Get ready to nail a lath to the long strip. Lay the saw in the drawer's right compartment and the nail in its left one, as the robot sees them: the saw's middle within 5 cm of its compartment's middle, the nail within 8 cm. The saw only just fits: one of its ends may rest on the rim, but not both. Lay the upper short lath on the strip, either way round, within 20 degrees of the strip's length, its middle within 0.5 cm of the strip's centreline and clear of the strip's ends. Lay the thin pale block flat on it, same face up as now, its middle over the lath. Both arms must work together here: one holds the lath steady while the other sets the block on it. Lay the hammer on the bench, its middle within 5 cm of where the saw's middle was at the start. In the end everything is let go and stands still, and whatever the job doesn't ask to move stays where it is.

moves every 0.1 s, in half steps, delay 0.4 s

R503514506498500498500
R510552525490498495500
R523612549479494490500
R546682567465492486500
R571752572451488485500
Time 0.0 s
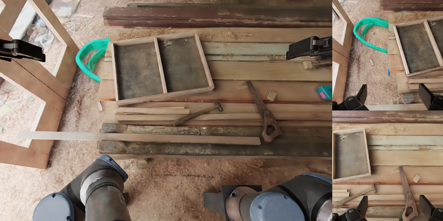C565 R593593333501588548600499500088 L413594333502588547600500496087

R563716555459490488500
R585758539453488491500
R564694519464490494500
R585738498458488498500
R600774470452486501500
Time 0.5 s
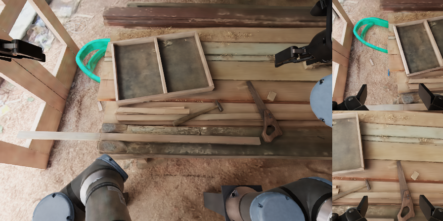C565 R598612340505593536600494503088 L413594333502588547600500496087

R584726468459490504500
R588744441457490508500
R584736420459490512500
R563684430469492509500
R556668425471492511500
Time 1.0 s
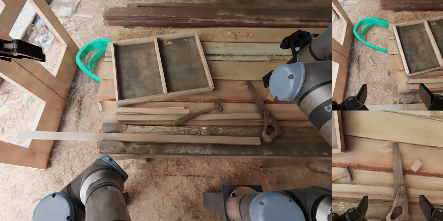C565 R610647343506599515599492511088 L413594333502588547600500496087

R541626436479494510500
R527586452485496507500
R517554470491498505500
R508528483
R505514492
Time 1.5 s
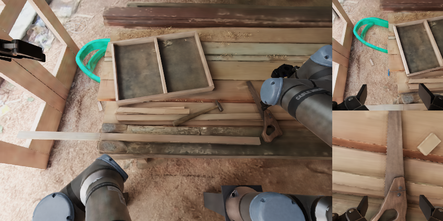C565 R621679334502600495599499517088 L413594333502588547600500496087

R502508496
R500504498
hold
hold
hold
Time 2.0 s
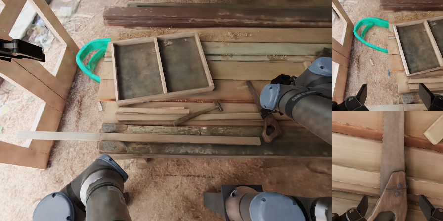C565 R624687329499600491598503518088 L413594333502588547600500496087

hold
R500508504
R497516506500500498500
R497522506
R498526504
R500524502
R500522502
R500518500
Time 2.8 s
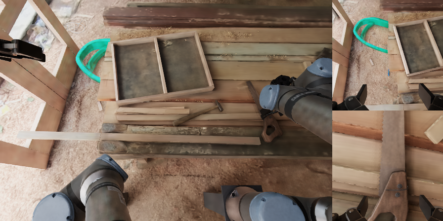C565 R624689329499600491598503518088 L413594333502588547600500496087

R500516500
R500512500498498498460
R500508500498498498460
R500504502500498498460
hold
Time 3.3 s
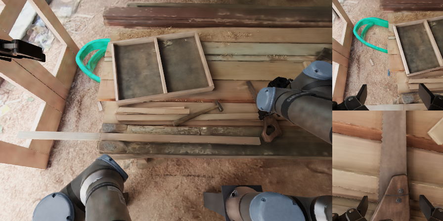C565 R624692329499600491598502518088 L413594333502588547600500496087

R500500502500500500460
R500500500500500500460
R500500500500500500460
R500500500500500500460
R500492500500500500460
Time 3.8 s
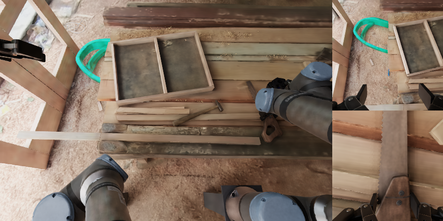C565 R624693329500600490598502518058 L413594333502588547600500496087

R500484500
R500472500
R500462502
R500456502
R500452502
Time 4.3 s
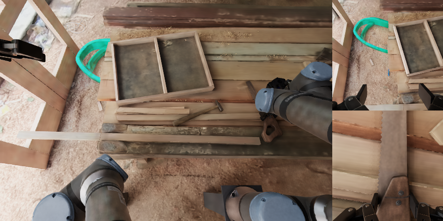C565 R624693329500600490598502518056 L413594333502588547600500496087

R500462502
R500472502
R500482502
R502490502
R502494502
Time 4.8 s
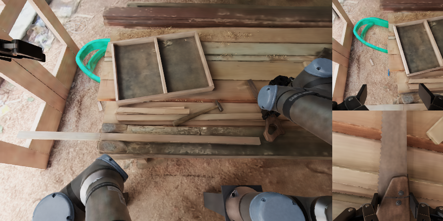C565 R623688329500599490598502518056 L413594333502588547600500496087

hold
hold
hold
hold
hold
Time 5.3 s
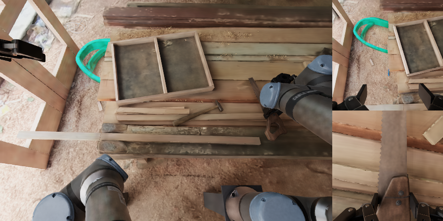C565 R623685329500600490598502518056 L413594333502588547600500496087

R495502510
R478498536500504498490
R452490578502508498490
R417482624506514497490
R374476668509518495490
R331470700513522495490
R355476662510518497490
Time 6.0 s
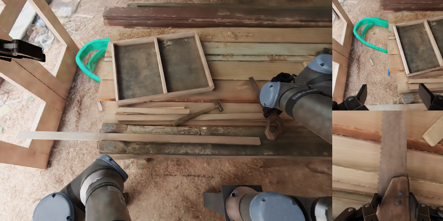C565 R623685331500600491598501518056 L413594333502588547600500496087

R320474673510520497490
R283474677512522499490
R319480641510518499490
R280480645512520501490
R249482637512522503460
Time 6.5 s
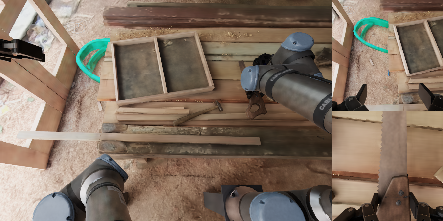C565 R606682354502600495600499509056 L413594333502588547600500496087

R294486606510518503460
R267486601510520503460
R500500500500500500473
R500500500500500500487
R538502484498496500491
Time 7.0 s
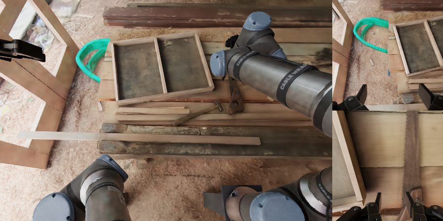C565 R575678378502600501600498498036 L413594333502588547600500496087

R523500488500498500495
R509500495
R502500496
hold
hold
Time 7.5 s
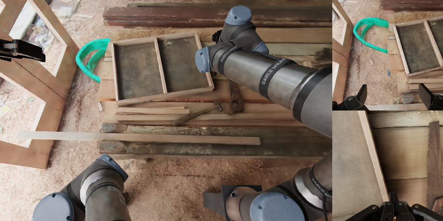C565 R564678383501600503600499495001 L413594333502588547600500496087

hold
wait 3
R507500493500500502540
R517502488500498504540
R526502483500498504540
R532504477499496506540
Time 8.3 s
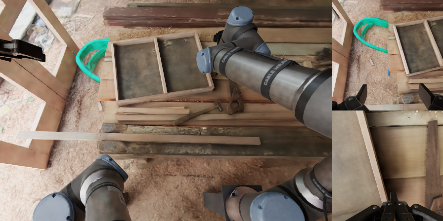C565 R565678383501600503600499495001 L413594333502588547600500496087

R535504475499496506540
R537504474499496506540
R537504474499496506540
R537504474499496506540
R537504474499496506539
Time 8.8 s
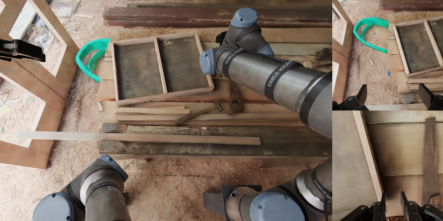C565 R568678381499600503600501496035 L413594333502588547600500496087

R539504474499496506525
R539506474499496506512
R539506474499496506507
R539506474499496506500
R537506474499496506500
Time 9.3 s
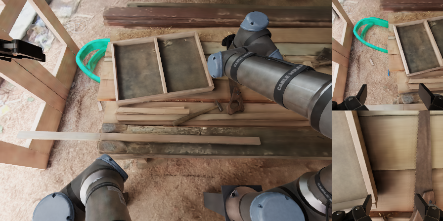C565 R573679377496600503600504498079 L413594333502588547600500496087

R537506474499496506500
R537504474501496506500
R537506474501496506500
R539506474501498506500
R539506474499498506500
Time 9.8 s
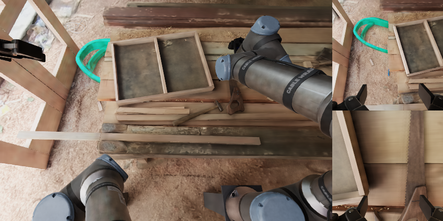C565 R579680373493600502600507500088 L413594333502588547600500496087

R537506474499498506500
R528504481
R526504481500498504500
R526504483500496504500
R524504484
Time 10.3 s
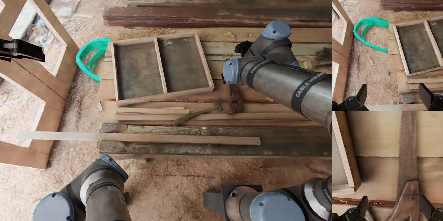C565 R584680369490599502599510502088 L413594333502588547600500496087

R524506484500498504500
R522506486
R522506486500498504500
R519506488
R515504489
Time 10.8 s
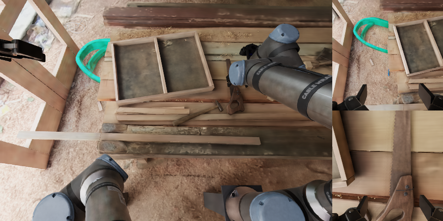C565 R588681366488599502599512504088 L413594333502588547600500496087

R511506491
R509508493
R509510495500498502500
R509510495
R508512497
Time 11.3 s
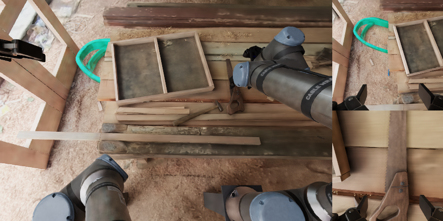C565 R591682364486599502599514504088 L413594333502588547600500496087

R506512497
R506512497
R504512498
R502512498
R502512498
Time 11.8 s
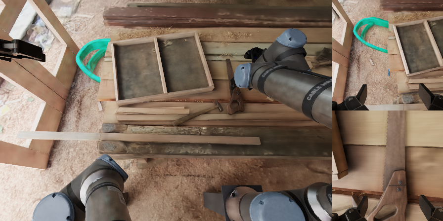C565 R592683363485599502599515505088 L413594333502588547600500496087

R500512500
R500510500
R500510500
R500510500
R500512500
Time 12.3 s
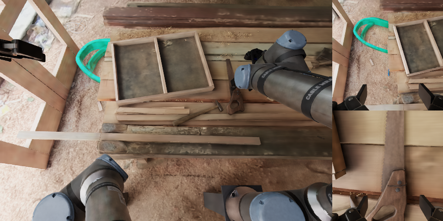C565 R593684362485599502599515505088 L413594333502588547600500496087

R500512500
R500512500
R500510500
R500508500
R500506500
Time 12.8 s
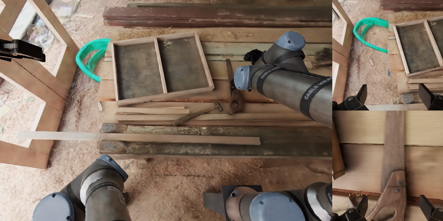C565 R593685362485599502599515505088 L413594333502588547600500496087

R500504500
hold
hold
hold
hold
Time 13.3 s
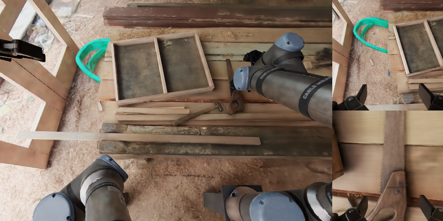C565 R593686362485599502599515505088 L413594333502588547600500496087

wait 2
R498508502502502502500
R494518503502502504500
R494528503
R494534501
R496538502
R498538500
R500534500
R500530498
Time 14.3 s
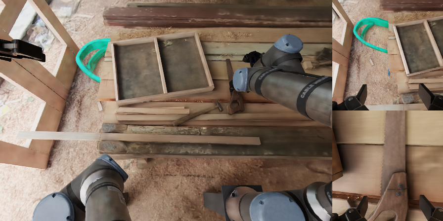C565 R592688363484599502599516505088 L413594333502588547600500496087

R500524498
R500520498
R500514498500500500460
R500510500500500500460
R500506500500500500460
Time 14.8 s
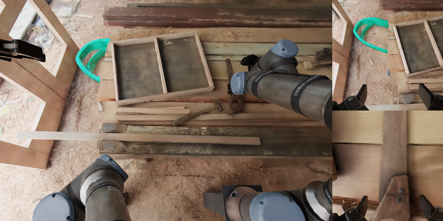C565 R592694363483599502598517505088 L413594333502588547600500496087

R500504500
R500502500500500500460
R500502498500500500460
R500502498500500500460
R500502498500500500460
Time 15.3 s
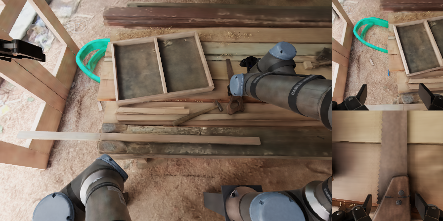C565 R592696363483599502598517505068 L413594333502588547600500496087

R500494498500500500460
R500486498
R500474498
R502464498
R502456502
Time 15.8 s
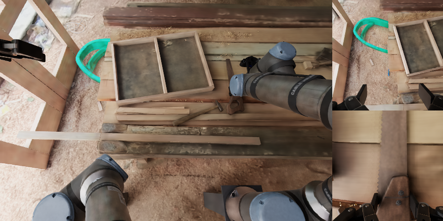C565 R592696363483599502598517505056 L413594333502588547600500496087

R502452502
R502450502
R500448502
R500448502
R500448502
R500448502
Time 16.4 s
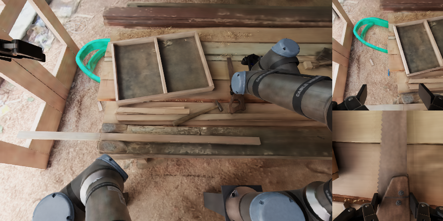C565 R592691362483599502598517504056 L413594333502588547600500496087

R500448502
R500460502
R500472502
R500482502
R500488502
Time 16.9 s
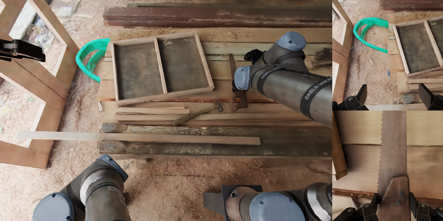C565 R592684362483599502598517504056 L413594333502588547600500496087

R500492502
R500496502
hold
hold
hold
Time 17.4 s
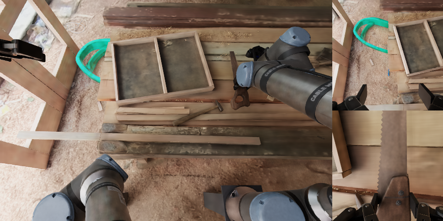C565 R592680363483599502598517504056 L413594333502588547600500496087

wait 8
R489500509
R460496536498504496490
R412492574497510492490
R354486612497516486490
R295484636500520482490
R324486613499516486490
R288484613504518484490
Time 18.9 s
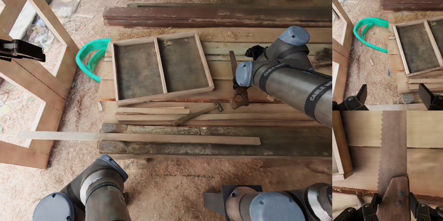C565 R590680364483599502599516504056 L413594333502588547600500496087

R262484605506520484490
R307488579505516488490
R292488571507518489490
R301490556507516491490
R331490543507514493490
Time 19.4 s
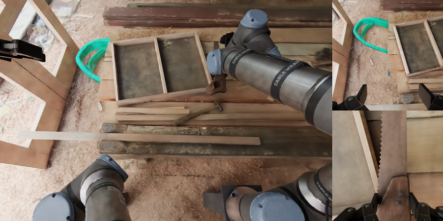C565 R565678381491600502600509495056 L413594333502588547600500496087

R376492530505510494490
R422494516504506496490
R459496510
R479498504
R490498503
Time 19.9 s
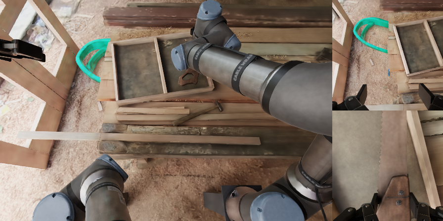C565 R535677392497600506599503487056 L413594333502588547600500496087

R494498503
R498498502
R500498502
hold
hold
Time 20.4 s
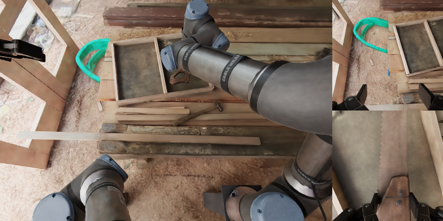C565 R528677393499600507599502485056 L413594333502588547600500496087

R500508500
R500518500
R500528500
R500538498
R500542498
R500544498
R500544498
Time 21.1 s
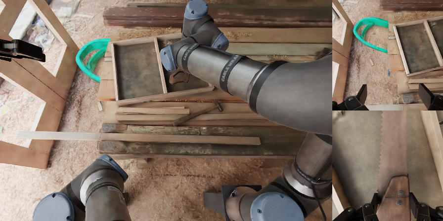C565 R528677394499600508599502485056 L413594333502588547600500496087

R500544498
R502540496
R502536496
R502528496
R502524496
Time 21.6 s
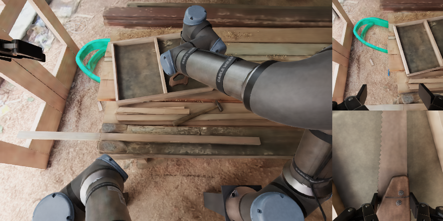C565 R527682394499600508599503485056 L413594333502588547600500496087

R500518498498500502518
R500514498498500502518
R500510498498500502518
R502506498498500500518
R502504498498500500517
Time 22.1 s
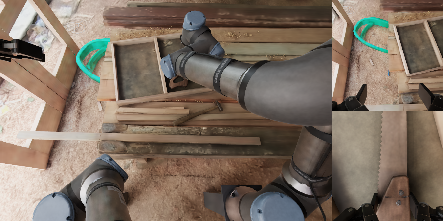C565 R527687394499600508599503485056 L413594333502588547600500496087

R502502498
R502492498
R502482498
R500470498
R500458500
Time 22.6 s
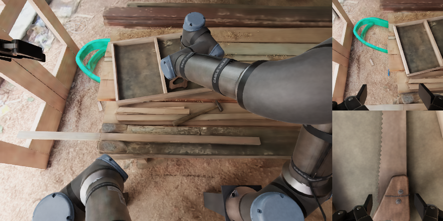C565 R527688394498600507599503485074 L413594333502588547600500496087

R500452502502500500467
R500448502502500500467
R500448502502500500467
R500446500
R500446500502500500479
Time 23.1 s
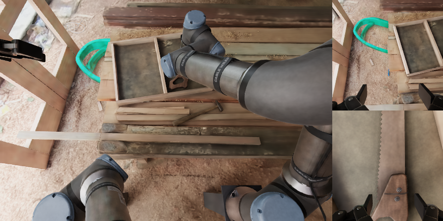C565 R528686393499600506599502485074 L413594333502588547600500496087

R500446500502500500495
R500446502
R500448502
R500448502
R500448502
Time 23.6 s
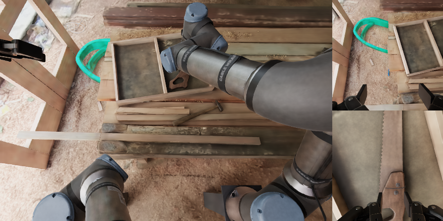C565 R528679393498600507599503485041 L413594333502588547600500496087

R500446500
R500446500
R500458500
R500470500
R500480502
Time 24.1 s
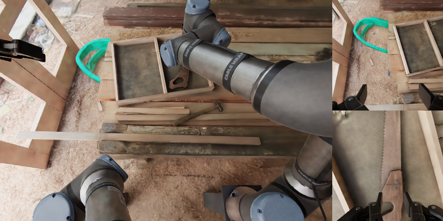C565 R528672393498600507599503485041 L413594333502588547600500496087

R500488502
R500492502
R500496500
hold
hold
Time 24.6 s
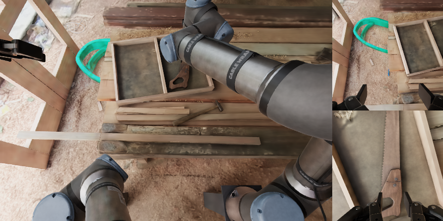C565 R528667393498600507599503485041 L413594333502588547600500496087

hold
R498504500
R498504500
hold
hold
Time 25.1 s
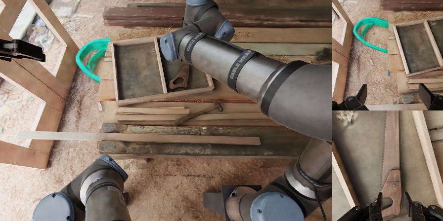C565 R528665394498600508599503485041 L413594333502588547600500496087

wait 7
R503500494500502500500
R506506482498510502500
R510512461498522504500
R516520437495536506500
R523528412493550507500
R530538386493562507500
R538544367491572507500
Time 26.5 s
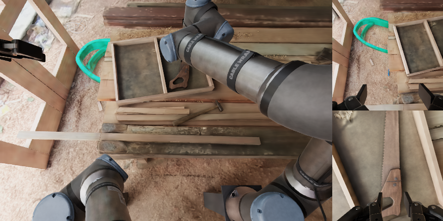C565 R528666393498600507599503484041 L413594333502588547600500496087

R543552350489580507500
R549556338489584507500
R553558330487586507500
R557560329487586507500
R559558335487584507500
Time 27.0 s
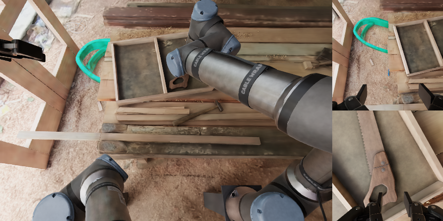C565 R532671379497600504591505458041 L413594333502588547600500496087

R558554345487578505500
R552548363490568503500
R544540386492556503500
R533528415494542501500
R522518446496526502500
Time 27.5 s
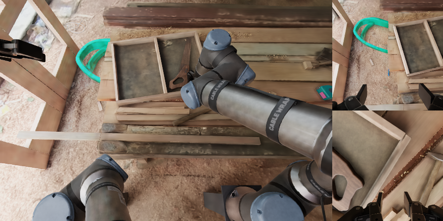C565 R540680354494600500563503423041 L413594333502588547600500496087

R511510469498516500500
R506504484500508500500
R503502492
hold
hold
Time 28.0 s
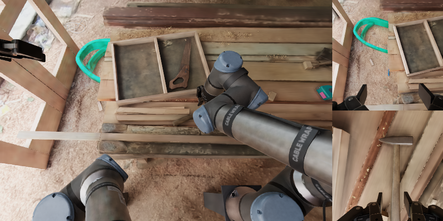C565 R546686338493600497540500408041 L413594333502588547600500496087

hold
hold
hold
hold
R506506505
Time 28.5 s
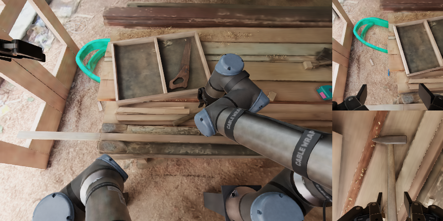C565 R546687336492600497538500407041 L413594333502588547600500496087

R513514509500498498500
R513526509
R511534507
R508536505
R504536502
R502530500
R502524500
R502518500500500500460
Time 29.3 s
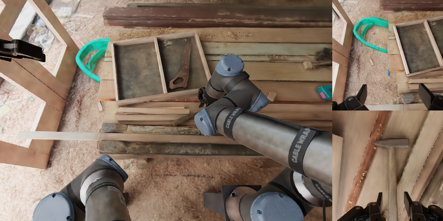C565 R547689338493600498538500408041 L413594333502588547600500496087

R502512500500500500460
R502508500500500500460
R502506498
R502504498498500500472
R502502498498500500483
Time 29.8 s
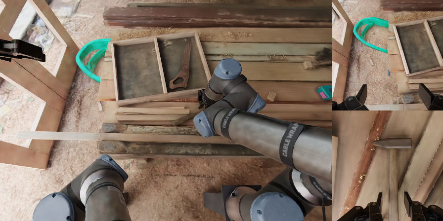C565 R547693338493600498538501408041 L413594333502588547600500496087

R502502498498500500483
R502502498498500500483
R502494498
R502486498
R502474498
R500464500
R498454502
R498452502
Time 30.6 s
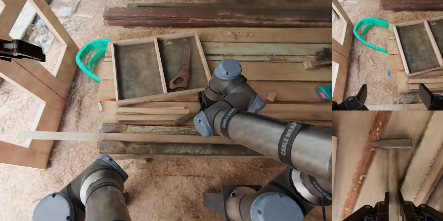C565 R548693338493600498539500408018 L413594333502588547600500496087

R498450502
R498448502
R498460502
R498472502
R498482502
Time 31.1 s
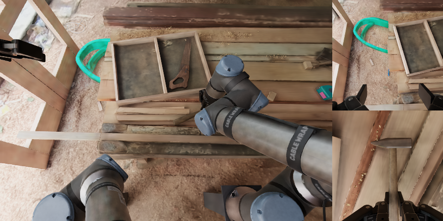C565 R548688337493600497539500408018 L413594333502588547600500496087

R498490502
R498492502
R498494502
hold
hold
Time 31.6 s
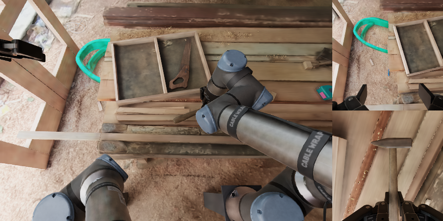C565 R548684337493600497539500408018 L413594333502588547600500496087

hold
hold
hold
R518502506
R560504520502506500490
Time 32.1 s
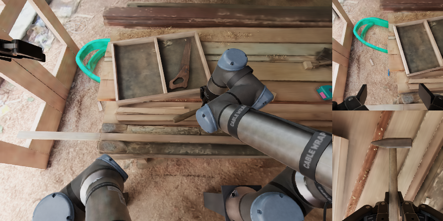C565 R548682338493600497539500408018 L413594333502588547600500496087

R625504539502514498490
R698504552504522496490
R768506551504530496490
R727504539504524496490
R759504520504528496490
R776504498505528494490
R722504492503522494490
R730504473503524494490
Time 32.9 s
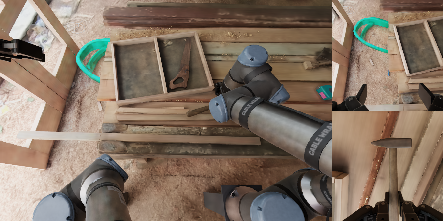C565 R568683344494600499531501405018 L413594333502588547600500496087

R709504463500522496490
R675504461500518496490
R626504468500512498490
R577504478500508498490
R542502486
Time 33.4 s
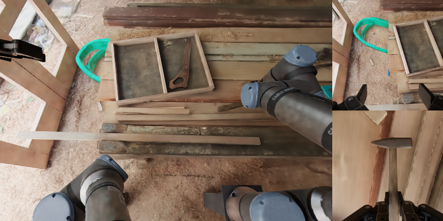C565 R605683344496600502518502402018 L413594333502588547600500496087

R521502494
R510502497
R506502499
R504502498
hold
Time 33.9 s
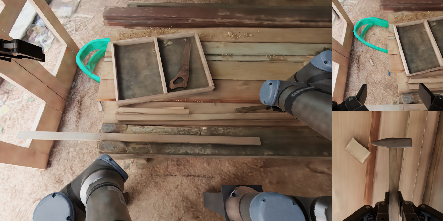C565 R622684340497600502512503401018 L413594333502588547600500496087

hold
hold
hold
hold
R498510498
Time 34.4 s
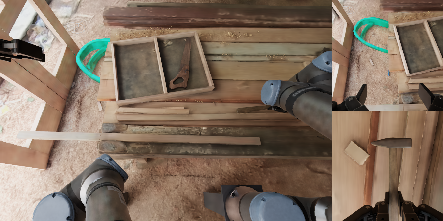C565 R624684340497600502511503401018 L413594333502588547600500496087

R499522494
R499532494
R498540496
R498540498
R498538498
R498532500
R498526500
R498520500500500500514
R498514500500500500512
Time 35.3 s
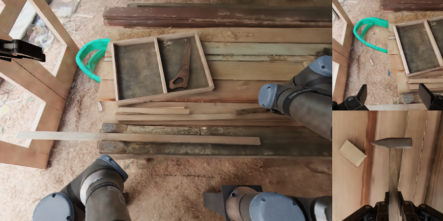C565 R624688339497600502511503401018 L413594333502588547600500496087

R498508500500500500512
R500504500500500500512
R500502500500500500509
hold
R500492500
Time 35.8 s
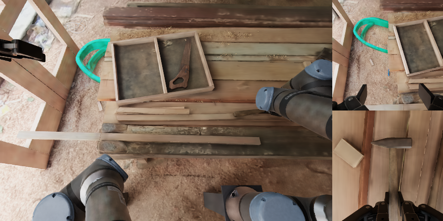C565 R624692339497600502511503401019 L413594333502588547600500496087

R500482500
R500470500
R500460502
R502454500501500494540
R506452501501500488540
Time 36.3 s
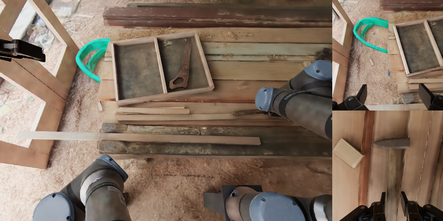C565 R623692339497600502511503401030 L413594333502588547600500496087

R510450497504500476540
R515452495505500468540
R519454492506500456531
R523456488507502450515
R525456488508502444500
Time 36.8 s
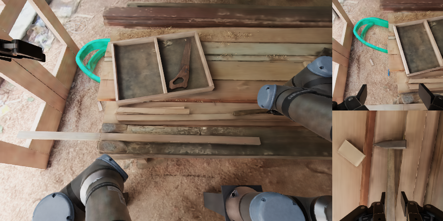C565 R624687339499600502511502401036 L413594333502588547600500496087

R527456489508502441500
R521466490507502454500
R515476493503500468500
R508484497502500482500
R504492498501500490500
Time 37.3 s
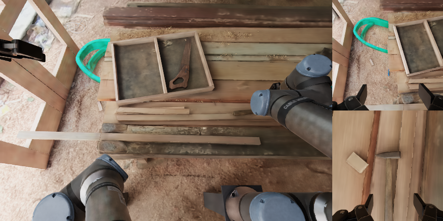C565 R627681338522598505511502401072 L413594333502588547600500496087

R500496500
R500496500
hold
hold
hold
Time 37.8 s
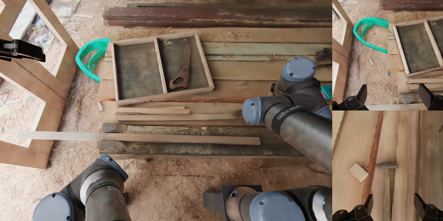C565 R629678337537593507512502401073 L413594333502588547600500496087

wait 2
R506502497500502504500
R527508491497508508500
R557514478497518514500
R590522463496530520500
R624530444495540526500
R652534427497550532500
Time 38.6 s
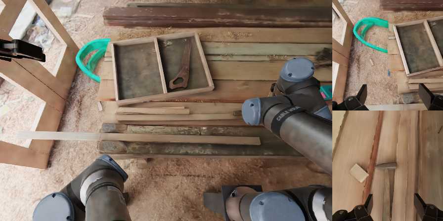C565 R629677336538592507511502401073 L413594333502588547600500496087

R670538409498556538500
R681538396502560540500
R683538384506560541500
R673534379510558539500
R657530381513554533500
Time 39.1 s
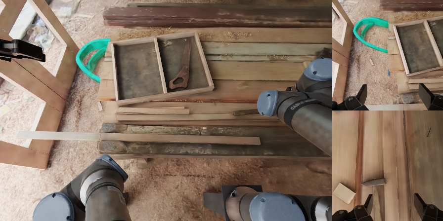C565 R643681330528596499495500400073 L413594333502588547600500496087

R631526393513546527500
R599518416510534519500
R564512444507522513500
R537508468505512507500
R520504484504506504500
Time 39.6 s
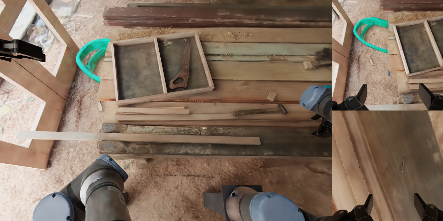C565 R669686313507600496465499406073 L413594333502588547600500496087

R509504491
R506502497
hold
hold
hold
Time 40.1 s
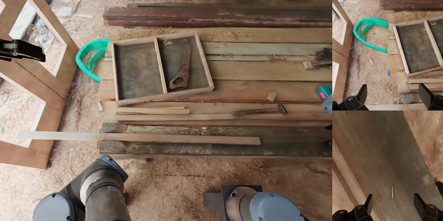C565 R679688305500600500455500411073 L413594333502588547600500496087

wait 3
R496508504498498500500
R491518505498496500500
R491524505
R494528503
R494526499
R496522500
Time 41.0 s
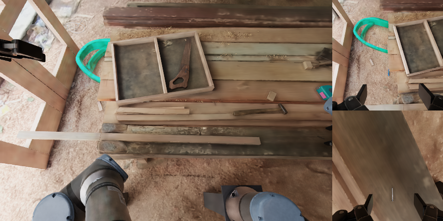C565 R680688305500600500454500411073 L413594333502588547600500496087

R496516498500498500460
R498510498500498500460
R498506498500500500460
R498504498
R498502498500500500460
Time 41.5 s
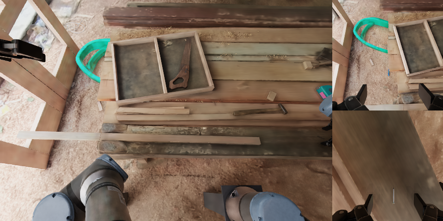C565 R679691305500600500456500410073 L413594333502588547600500496087

R498502498500500500460
R498500500500500500468
R498500500500500500468
R498500500500500500476
R498496498500500500490
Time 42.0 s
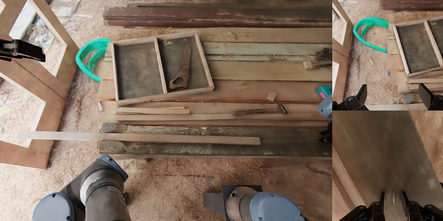C565 R679692305500600500456500410032 L413594333502588547600500496087

R498494500
R500494500
R500494500
R500496502
hold
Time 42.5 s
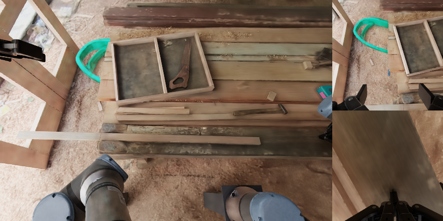C565 R678692305500600500456500410003 L413594333502588547600500496087

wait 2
R502490502
R502484500
R502476500
R502468500
R502464500
R502460500
R500458500
R500458500
R500468500
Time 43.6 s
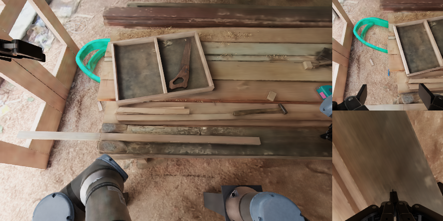C565 R678689305500600500456500410003 L413594333502588547600500496087

R502478500
R502488500
R502494500
hold
hold
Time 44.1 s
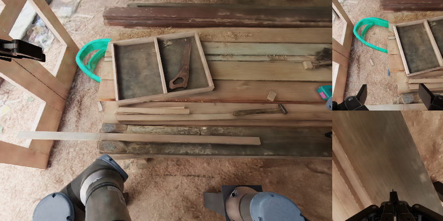C565 R678684305500600500456500410003 L413594333502588547600500496087

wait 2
R499500510500496500498
R492498539500488500498
R477494586500474500498
R455490644500458498498
R427486704500440498498
R390482758500422498498
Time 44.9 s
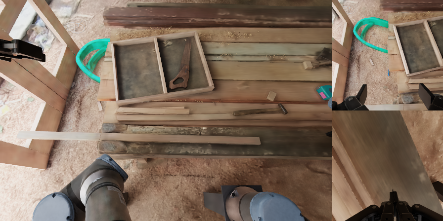C565 R679682305500600500456500410003 L413594333502588547600500496087

R402486711500436498498
R363486743500424498498
R390490678500444498498
R339488719500428498498
R371492666500444498498
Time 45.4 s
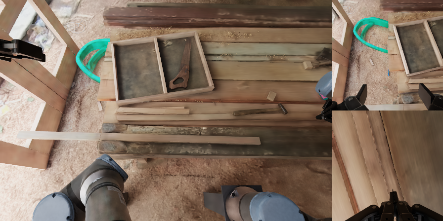C565 R671680328501600501479501402003 L413594333502588547600500496087

R306490710500426498498
R343494661500442498498
R267492700500422498498
R312494650500440498498
R231492680500420496498
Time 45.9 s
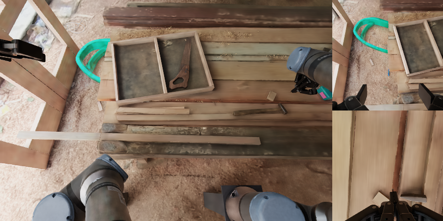C565 R652678360501600502513501401003 L413594333502588547600500496087

R286496633500438498498
R201494653500418496498
R264498611500438498498
R180498619502420498498
R248500583502438498498
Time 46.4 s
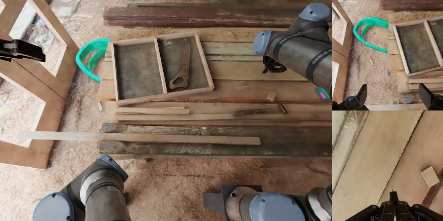C565 R622676387502600503547502412003 L413594333502588547600500496087

R168500579502420498498
R241500554500438498498
R166502543500424498498
R242502524500442498498
R178504506502428498498
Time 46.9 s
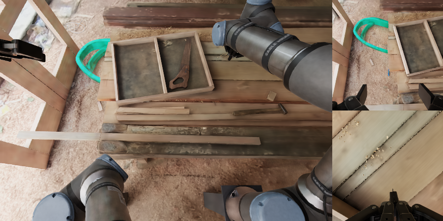C565 R581675406501600504576502435003 L413594333502588547600500496087

R253504497502446498498
R199506476502434498498
R271506475502450498498
R229506455502442498498
R297506461500456498498
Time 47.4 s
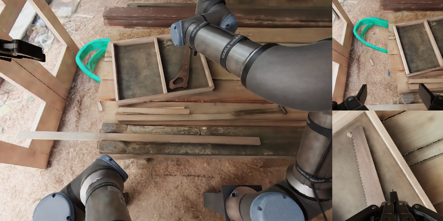C565 R537675412500600505594501466003 L413594333502588547600500496087

R269506442500450498498
R266508430500448498498
R274508425502450498498
R316508433502458498498
R374506451502472498498
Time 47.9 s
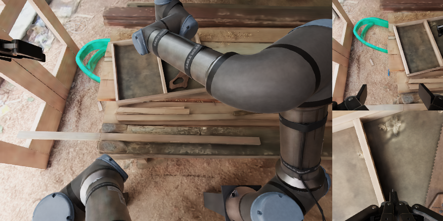C565 R499675408499600507600501494003 L413594333502588547600500496087

R427506470500484498498
R461506484500492498498
R481506492
R490506495
R494506495
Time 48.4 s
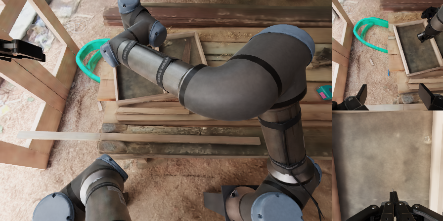C565 R470675399498600507599500516003 L413594333502588547600500496087

R498504498
hold
hold
hold
hold
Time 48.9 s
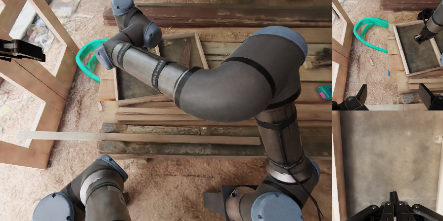C565 R467675398499600507598500519003 L413594333502588547600500496087

hold
R500510500
R500522500
R500534502
R500542500
R502546500
R502546500
R502544500
R502540500
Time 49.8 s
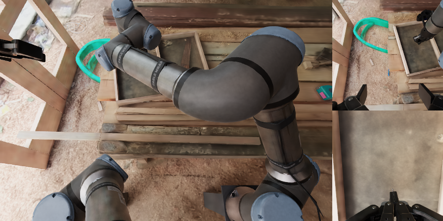C565 R466678398499600507598500519003 L413594333502588547600500496087

R502532500
R502528500
R502520500500500500520
R502514500500500500520
R500508500500500500520
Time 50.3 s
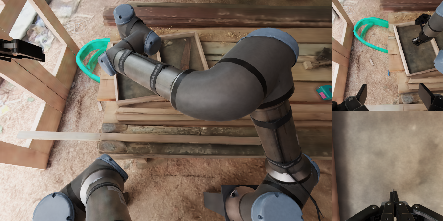C565 R466684398499600507598500519003 L413594333502588547600500496087

R500504500500500500520
R500502500500500500510
hold
R502492500
R500482500
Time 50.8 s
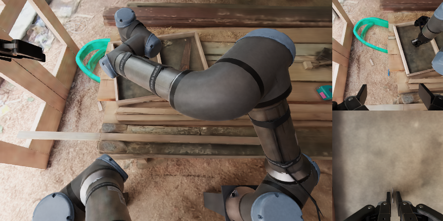C565 R466687398499600507598500519018 L413594333502588547600500496087

R500470500
R500460500
R500450502500500502532
R500448502500500502532
R500446502500500502532
R498446502500500502532
R498446502500500500520
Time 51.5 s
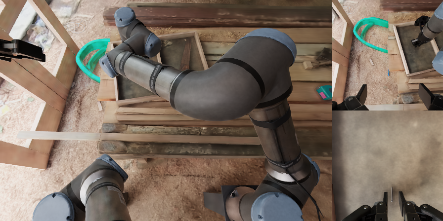C565 R467685397499600507598499519023 L413594333502588547600500496087

R498446502
R498446502
R498444502
R498444500
R498444500
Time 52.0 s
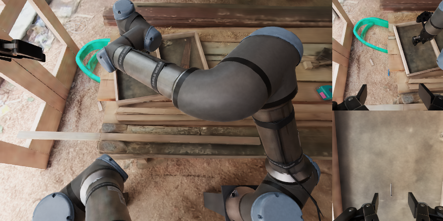C565 R467679398499600507598500519055 L413594333502588547600500496087

R498446500
R498446500
R498446500
R498446500
R498444500
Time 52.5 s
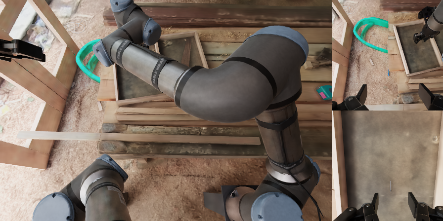C565 R467672398499600506598499519055 L413594333502588547600500496087

R498444500
R498444500
R498446500
R498456500
R498468500
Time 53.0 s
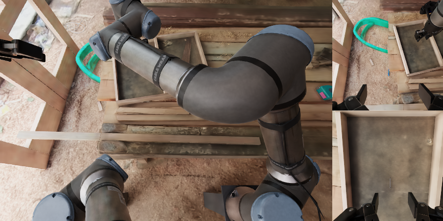C565 R467665398499600506598499519055 L413594333502588547600500496087

R498478500
R498484500
R498486500
R498488500
R498490500
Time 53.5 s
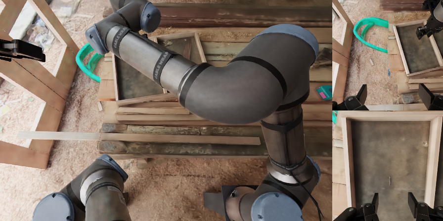C565 R467660398499600506598499519055 L413594333502588547600500496087

R498492500
R498496500
hold
hold
hold
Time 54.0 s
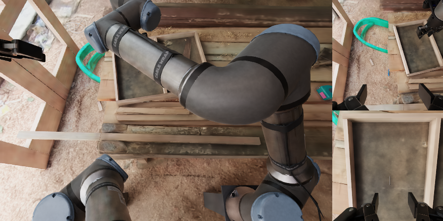C565 R467658398499600507598500519055 L413594333502588547600500496087

hold
R517506508500502500500
R566516527500508500500
R641530552500516500500
R735546578498528500500
R710540567498524500500
R783554569496532500500
R718542546498524500500
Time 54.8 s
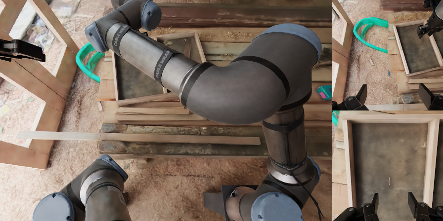C565 R469658399499600507598500518055 L413594333502588547600500496087

R797556540496534500500
R733544525498526500500
R819558510496536500500
R749546501498528502500
R830562473496538502500
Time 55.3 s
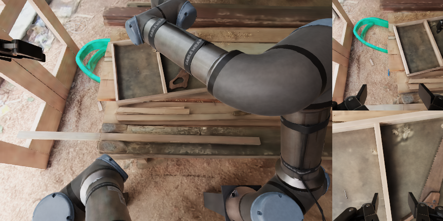C565 R503665409500600506600499504055 L413594333502588547600500496087

R756548472498530502500
R826562434496540502500
R749548441496530502500
R808560398496538502500
R734546415498530502500
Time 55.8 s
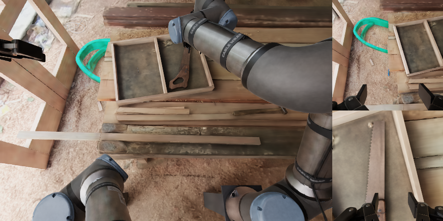C565 R545672411501600504599500488055 L413594333502588547600500496087

R778558371496538502500
R710544395498528502500
R740552355498534502500
R678540385498526502500
R696544353498530502500
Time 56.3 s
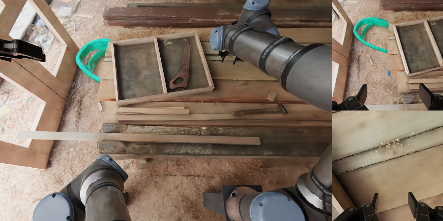C565 R587680401501600502595500470055 L413594333502588547600500496087

R691546336498532502500
R648536366498526502500
R632534369498524502500
R595526397498518502500
R564518426498512502500
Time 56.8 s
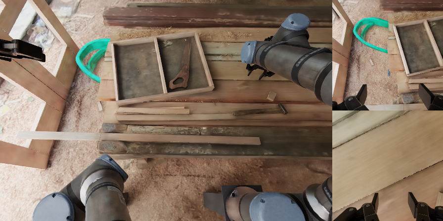C565 R620687382501600501589500455055 L413594333502588547600500496087

R539512452500508500500
R521508474
R512504485
R507504493
R505502494
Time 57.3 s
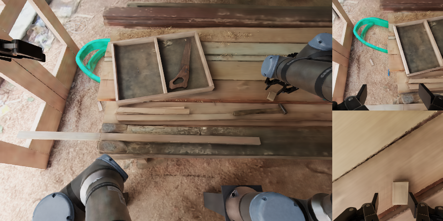C565 R638691365500600500584500445055 L413594333502588547600500496087

R502502496
hold
hold
hold
L503510508498506500500
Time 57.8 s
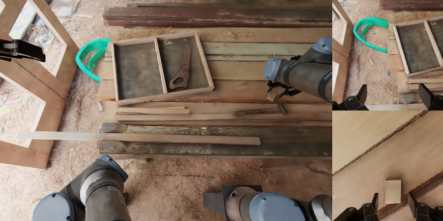C565 R640692362500600500583500444055 L413594333502588547600500496087

L515538528496522504500
L538584558491546505500
L572640588487574511500
L618698608483602512500
L606670589487588511500
L648710583485604513500
L617660556489578509500
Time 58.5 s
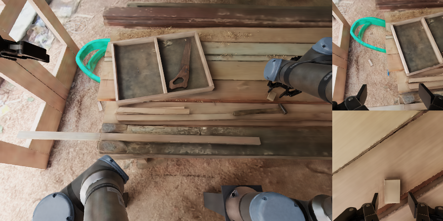C565 R640692362500600500583500444055 L414598336505589545599501488087

L662704545489596511500
L628658527491574509500
L674702508489596511500
L637656498491574507500
L676696473491592509500
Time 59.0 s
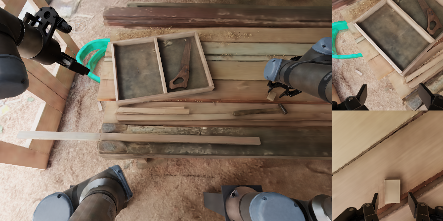C565 R640692362500600500583500444055 L431625350519593533582504443087

L636650471493570507500
L660678446493584507500
L669686423491590507500
L634650431493572505500
L624642422493568505500
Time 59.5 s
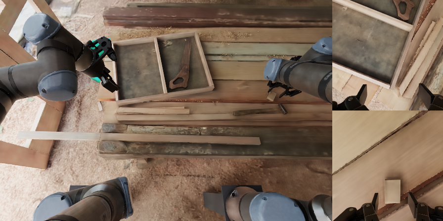C565 R640692362500600500583500444055 L454652351525595518550503413087

L593608433496552504500
L565576450496536504500
L539548468498524502500
L522526480498512502500
L511514489500506500500
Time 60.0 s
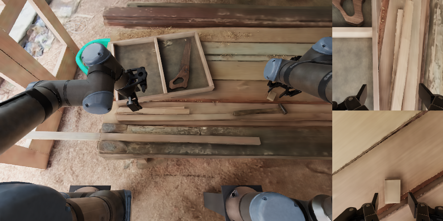C565 R640692362500600500583500444055 L476676343527596504512501401087

L505506494
L502504496
hold
hold
hold
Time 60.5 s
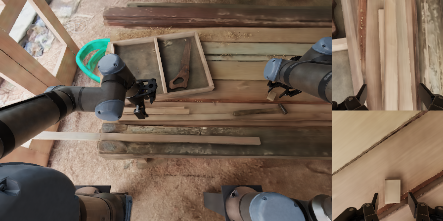C565 R640692362500600500583500444055 L482684338526597500499500400087

hold
hold
L500500502500500500460
L500500502500500500460
L500500502500500500460
L500502502
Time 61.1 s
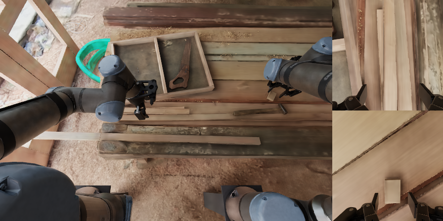C565 R640692362500600500583500444055 L483684337526597500499500400087

L498510504500500500463
L497518506500500500477
L497524506500500500491
L498528504500500500493
R498512500 L498526502
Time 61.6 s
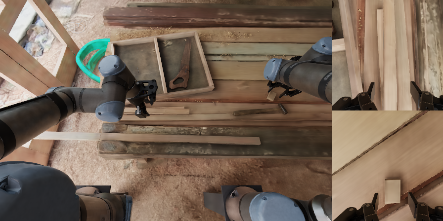C565 R640692362500600500583500444055 L483684337526597499499500400057

R498522500 L498524500
R498528500 L498520500
R498530500 L500516498
R498526500 L500512498500500500460
R498522500 L500510498500500500460
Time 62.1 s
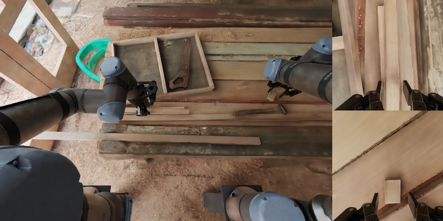C565 R640692362500600500583500444055 L482687338526597500499500400040

R500516500500500500460 L500506498500500500460
R500512500500500500460 L500504498
R500508500500500500460 L500502498500500500470
R500504500 L500502498500500500472
R500502500500500500460 L500502498500500500472
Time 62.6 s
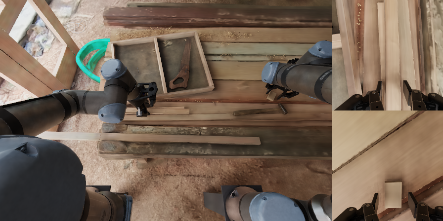C565 R640696362500600500583500444055 L482690338526597500499500400035

R500502500500500500471 L500502498500500500472
R500502500498500500471 L500494498
R500502500498500500471 L500486498
L500486498
R500494500 L500474498
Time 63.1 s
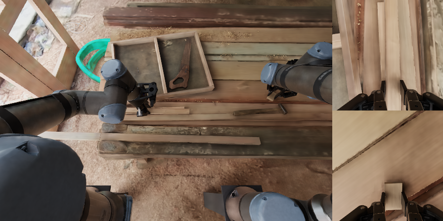C565 R640697362500600500583500444030 L482690338526597500499500400028

R500488500 L500466502
R500480500 L500458502
R500470502 L500454502
R500462504 L500450502
R500458504 L500450500
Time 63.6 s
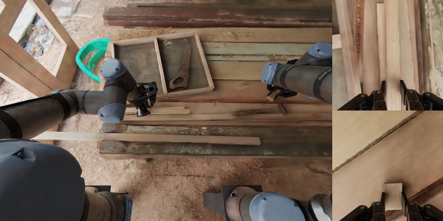C565 R640697362500600500583500444030 L482688338526597499499500400028

R500466502 L500460500
R500476502 L500472500
R502484502 L500482502
R502490502 L500490502
R502492502 L500494502
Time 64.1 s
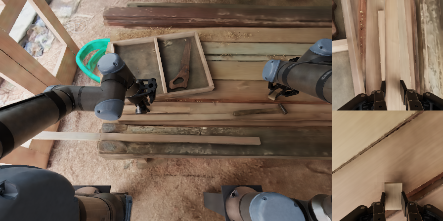C565 R640694362500600499583500444030 L482682338526597499499500400028

R502494502
R502496502
hold
hold
hold
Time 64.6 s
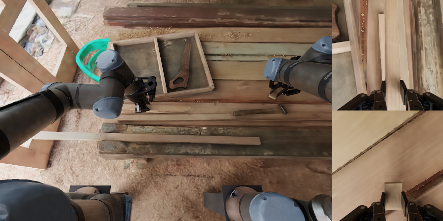C565 R640692362500600499583500444030 L482679338526597500499500400028

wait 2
L520492458498500500490
L562474364494500501490
L592464268488500501490
L582468285490500501490
L567476290490500503490
L541488355494500501490
L524494406
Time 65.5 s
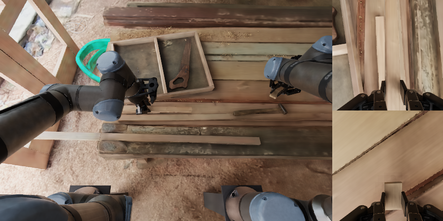C565 R640691362500600500583499444030 L485678333526597499499500400028

L511498447
L505500472
L501502486
L501502492
L501502494
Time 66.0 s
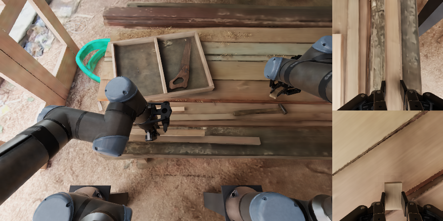C565 R640691362500600500583500444030 L495674306526597495499495400028

hold
hold
hold
hold
hold
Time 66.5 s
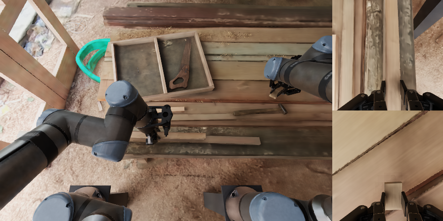C565 R640691362500600500583499444030 L495674303526597495499495400028

L500506504
L502512504
L502518504500502502490
L502520504
L502520502
L502520502
L502518500
L502518500
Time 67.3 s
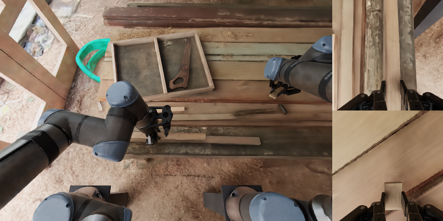C565 R640691362500600500583500444030 L495675304525597495498495400028

L502516500
L500514500
L500512500
L500512500
L500510500
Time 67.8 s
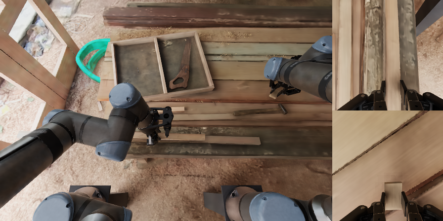C565 R640691362500600500583500444030 L495678304525597494498495400028

L500510500
L500510500
L500510500
L500508500
L500508500
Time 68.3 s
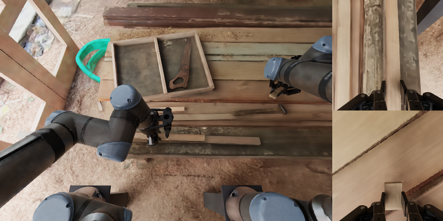C565 R640691362500600500583499444030 L495680304525597494498495400028

L500508500
L500508500
L500508500
L500510500
L500508500
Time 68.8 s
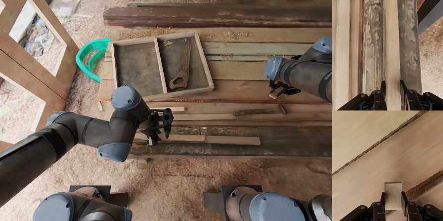C565 R640691362500600500583499444030 L495681304525597494498495400028

L500506500
hold
hold
hold
hold
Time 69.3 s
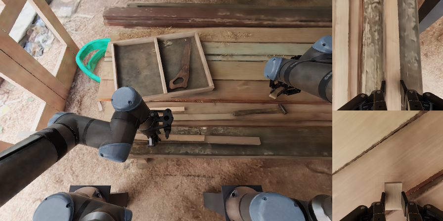C565 R640691362500600500583499444030 L495682304525597494498495400028

hold
R488496501502498500490
R457488506502496502490
R411476507500490502490
R355462507500486502490
R299452500500480502490
R248442485500474504490
R295452483500480502490
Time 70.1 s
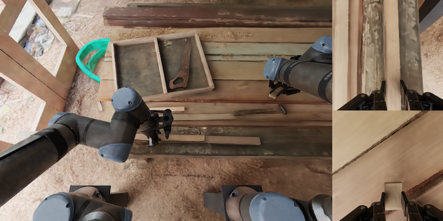C565 R639691362500600500583500445030 L495683304525597494498495400028

R269448463500476504490
R249446436498472504490
R297458441498478502490
R276456413498474502490
R266456384498470502490
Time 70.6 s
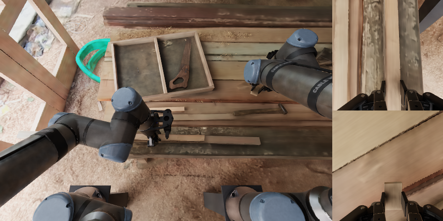C565 R610684362499600500588501453030 L495683304525597494498495400028

R313466401498476502490
R304466374498472502490
R308468350498470502490
R309470324496466502490
R354478355496472502490
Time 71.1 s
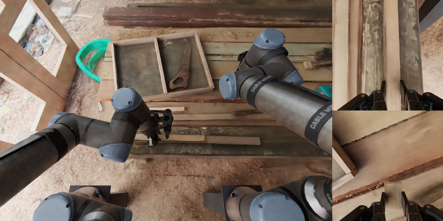C565 R576677352498600499594502465030 L495683304525597494498495400028

R371484346496472502490
R389490346496474502490
R401494343496474500490
R419496351496476500490
R439498371498478500490
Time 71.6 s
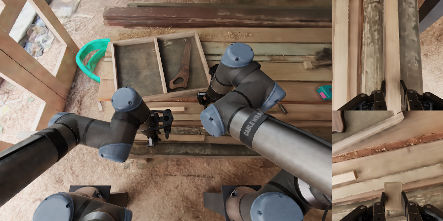C565 R548672330497600497598502480030 L495683304525597494498495400028

R457500403498484500490
R474502437500490500490
R486502464500494500490
R494502481
R497500490
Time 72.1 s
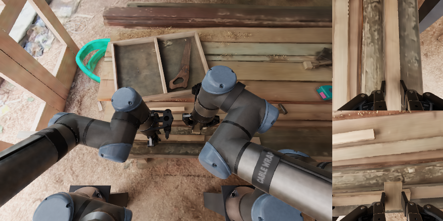C565 R534671309498600495600502493030 L495683304525597494498495400028

R500500496
hold
hold
hold
hold
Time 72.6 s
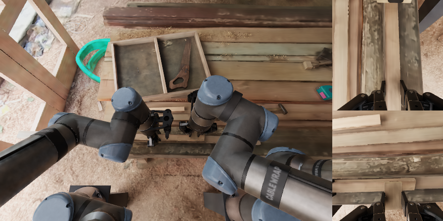C565 R531671303498600495600502496030 L495683304525597494498495400028

R500512500
R500524500
R498534500
R498542500
R498542500
R500538500
R500532500
R500526500
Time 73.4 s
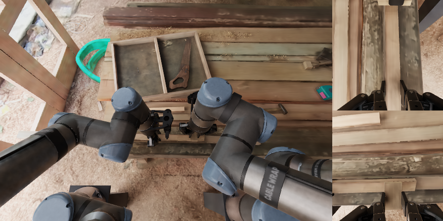C565 R531673302498600494600502496030 L495683304525597494498495400028

R500518500500502500514
R500512500500502500514
R498508502500502500514
R498504502500502500514
R498502502500500500513
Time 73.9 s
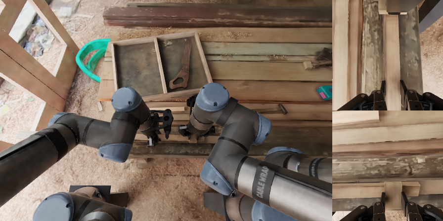C565 R531679302498600494600502496030 L495683304525597494498495400028

hold
R500490500
R500480500
R500468500
R500460500
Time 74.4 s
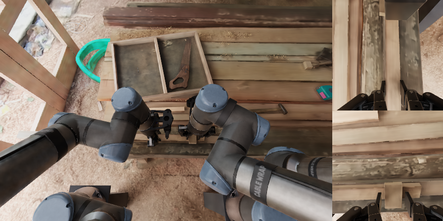C565 R531680302498600494600502496044 L495683304525597494498495400028

R502454500
R504452500
R510452501500500500540
R514452501500500500540
R520454500500500500540
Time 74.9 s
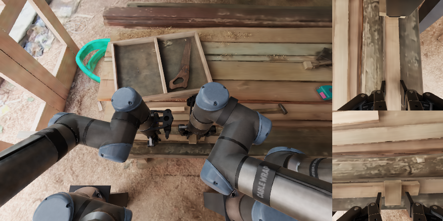C565 R531677302498600494600502496044 L495683304525597494498495400028

R524456500500500500540
R526456501500500500532
R528458501500500500516
R530460499
R532460499500500500505
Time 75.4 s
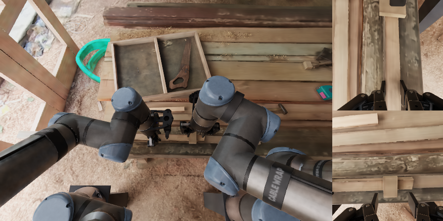C565 R533671302498600494600502496064 L495683304525597494498495400028

R524470500
R518478500
R510486501
R506492501
R502494500
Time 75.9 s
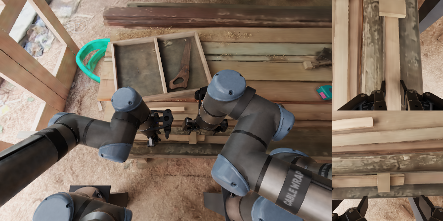C565 R537665302498600494600501496088 L495683304525597494498495400028

R502496500
hold
hold
hold
hold
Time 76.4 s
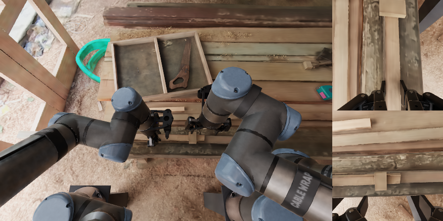C565 R539663302498600494600501496088 L495683304525597494498495400028

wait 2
L500500500500500500516
L498500500500500500516
L500500500500500500516
L500500500500500500516
L500500500500500500515
hold
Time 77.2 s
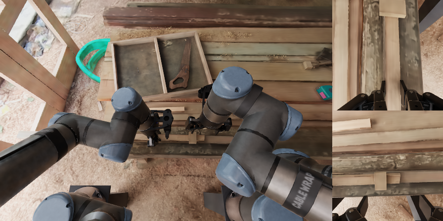C565 R539662302498600494600501496088 L495683304525597494498495400028

L500492500
L500482500
L500472500500500500540
L500464500500500500540
L500460502500500500540
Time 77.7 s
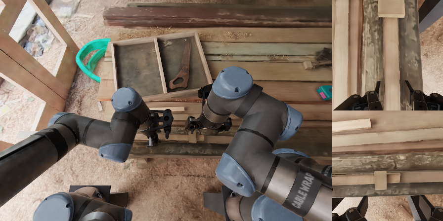C565 R539662302498600494600502496088 L495683304525597494498495400044

L498456502500500500540
L496456502500500500534
L492456501500500500520
L488456501500500500506
L486456501
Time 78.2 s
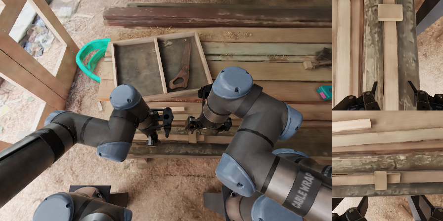C565 R539662302498600494600502496088 L495679304525597494498495400060

L482458500
L480458500
L478460502
L478460502
L484470502
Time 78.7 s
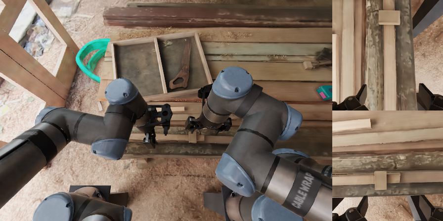C565 R539663302498600494600501496088 L494672304524597494498495400088

L488478501
L494488501
L496494500
hold
hold
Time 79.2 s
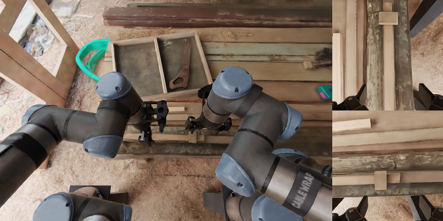C565 R539663302498600494600501496088 L491667304525597494498494400088

hold
hold
hold
hold
hold
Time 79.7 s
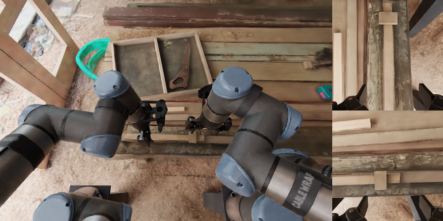C565 R539663302498600494600501496088 L490665304525597494498495400088

hold
hold
hold
hold
hold
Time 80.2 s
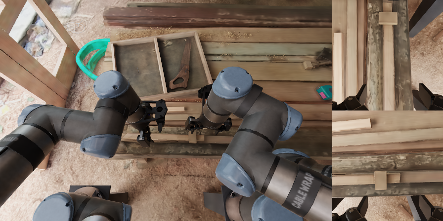C565 R539663302498600494600501496088 L490665304525597494498495400088

hold
hold
hold
hold
hold
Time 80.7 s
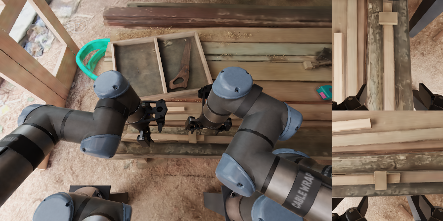C565 R539663302498600494600501496088 L490665304525597494498495400088

done
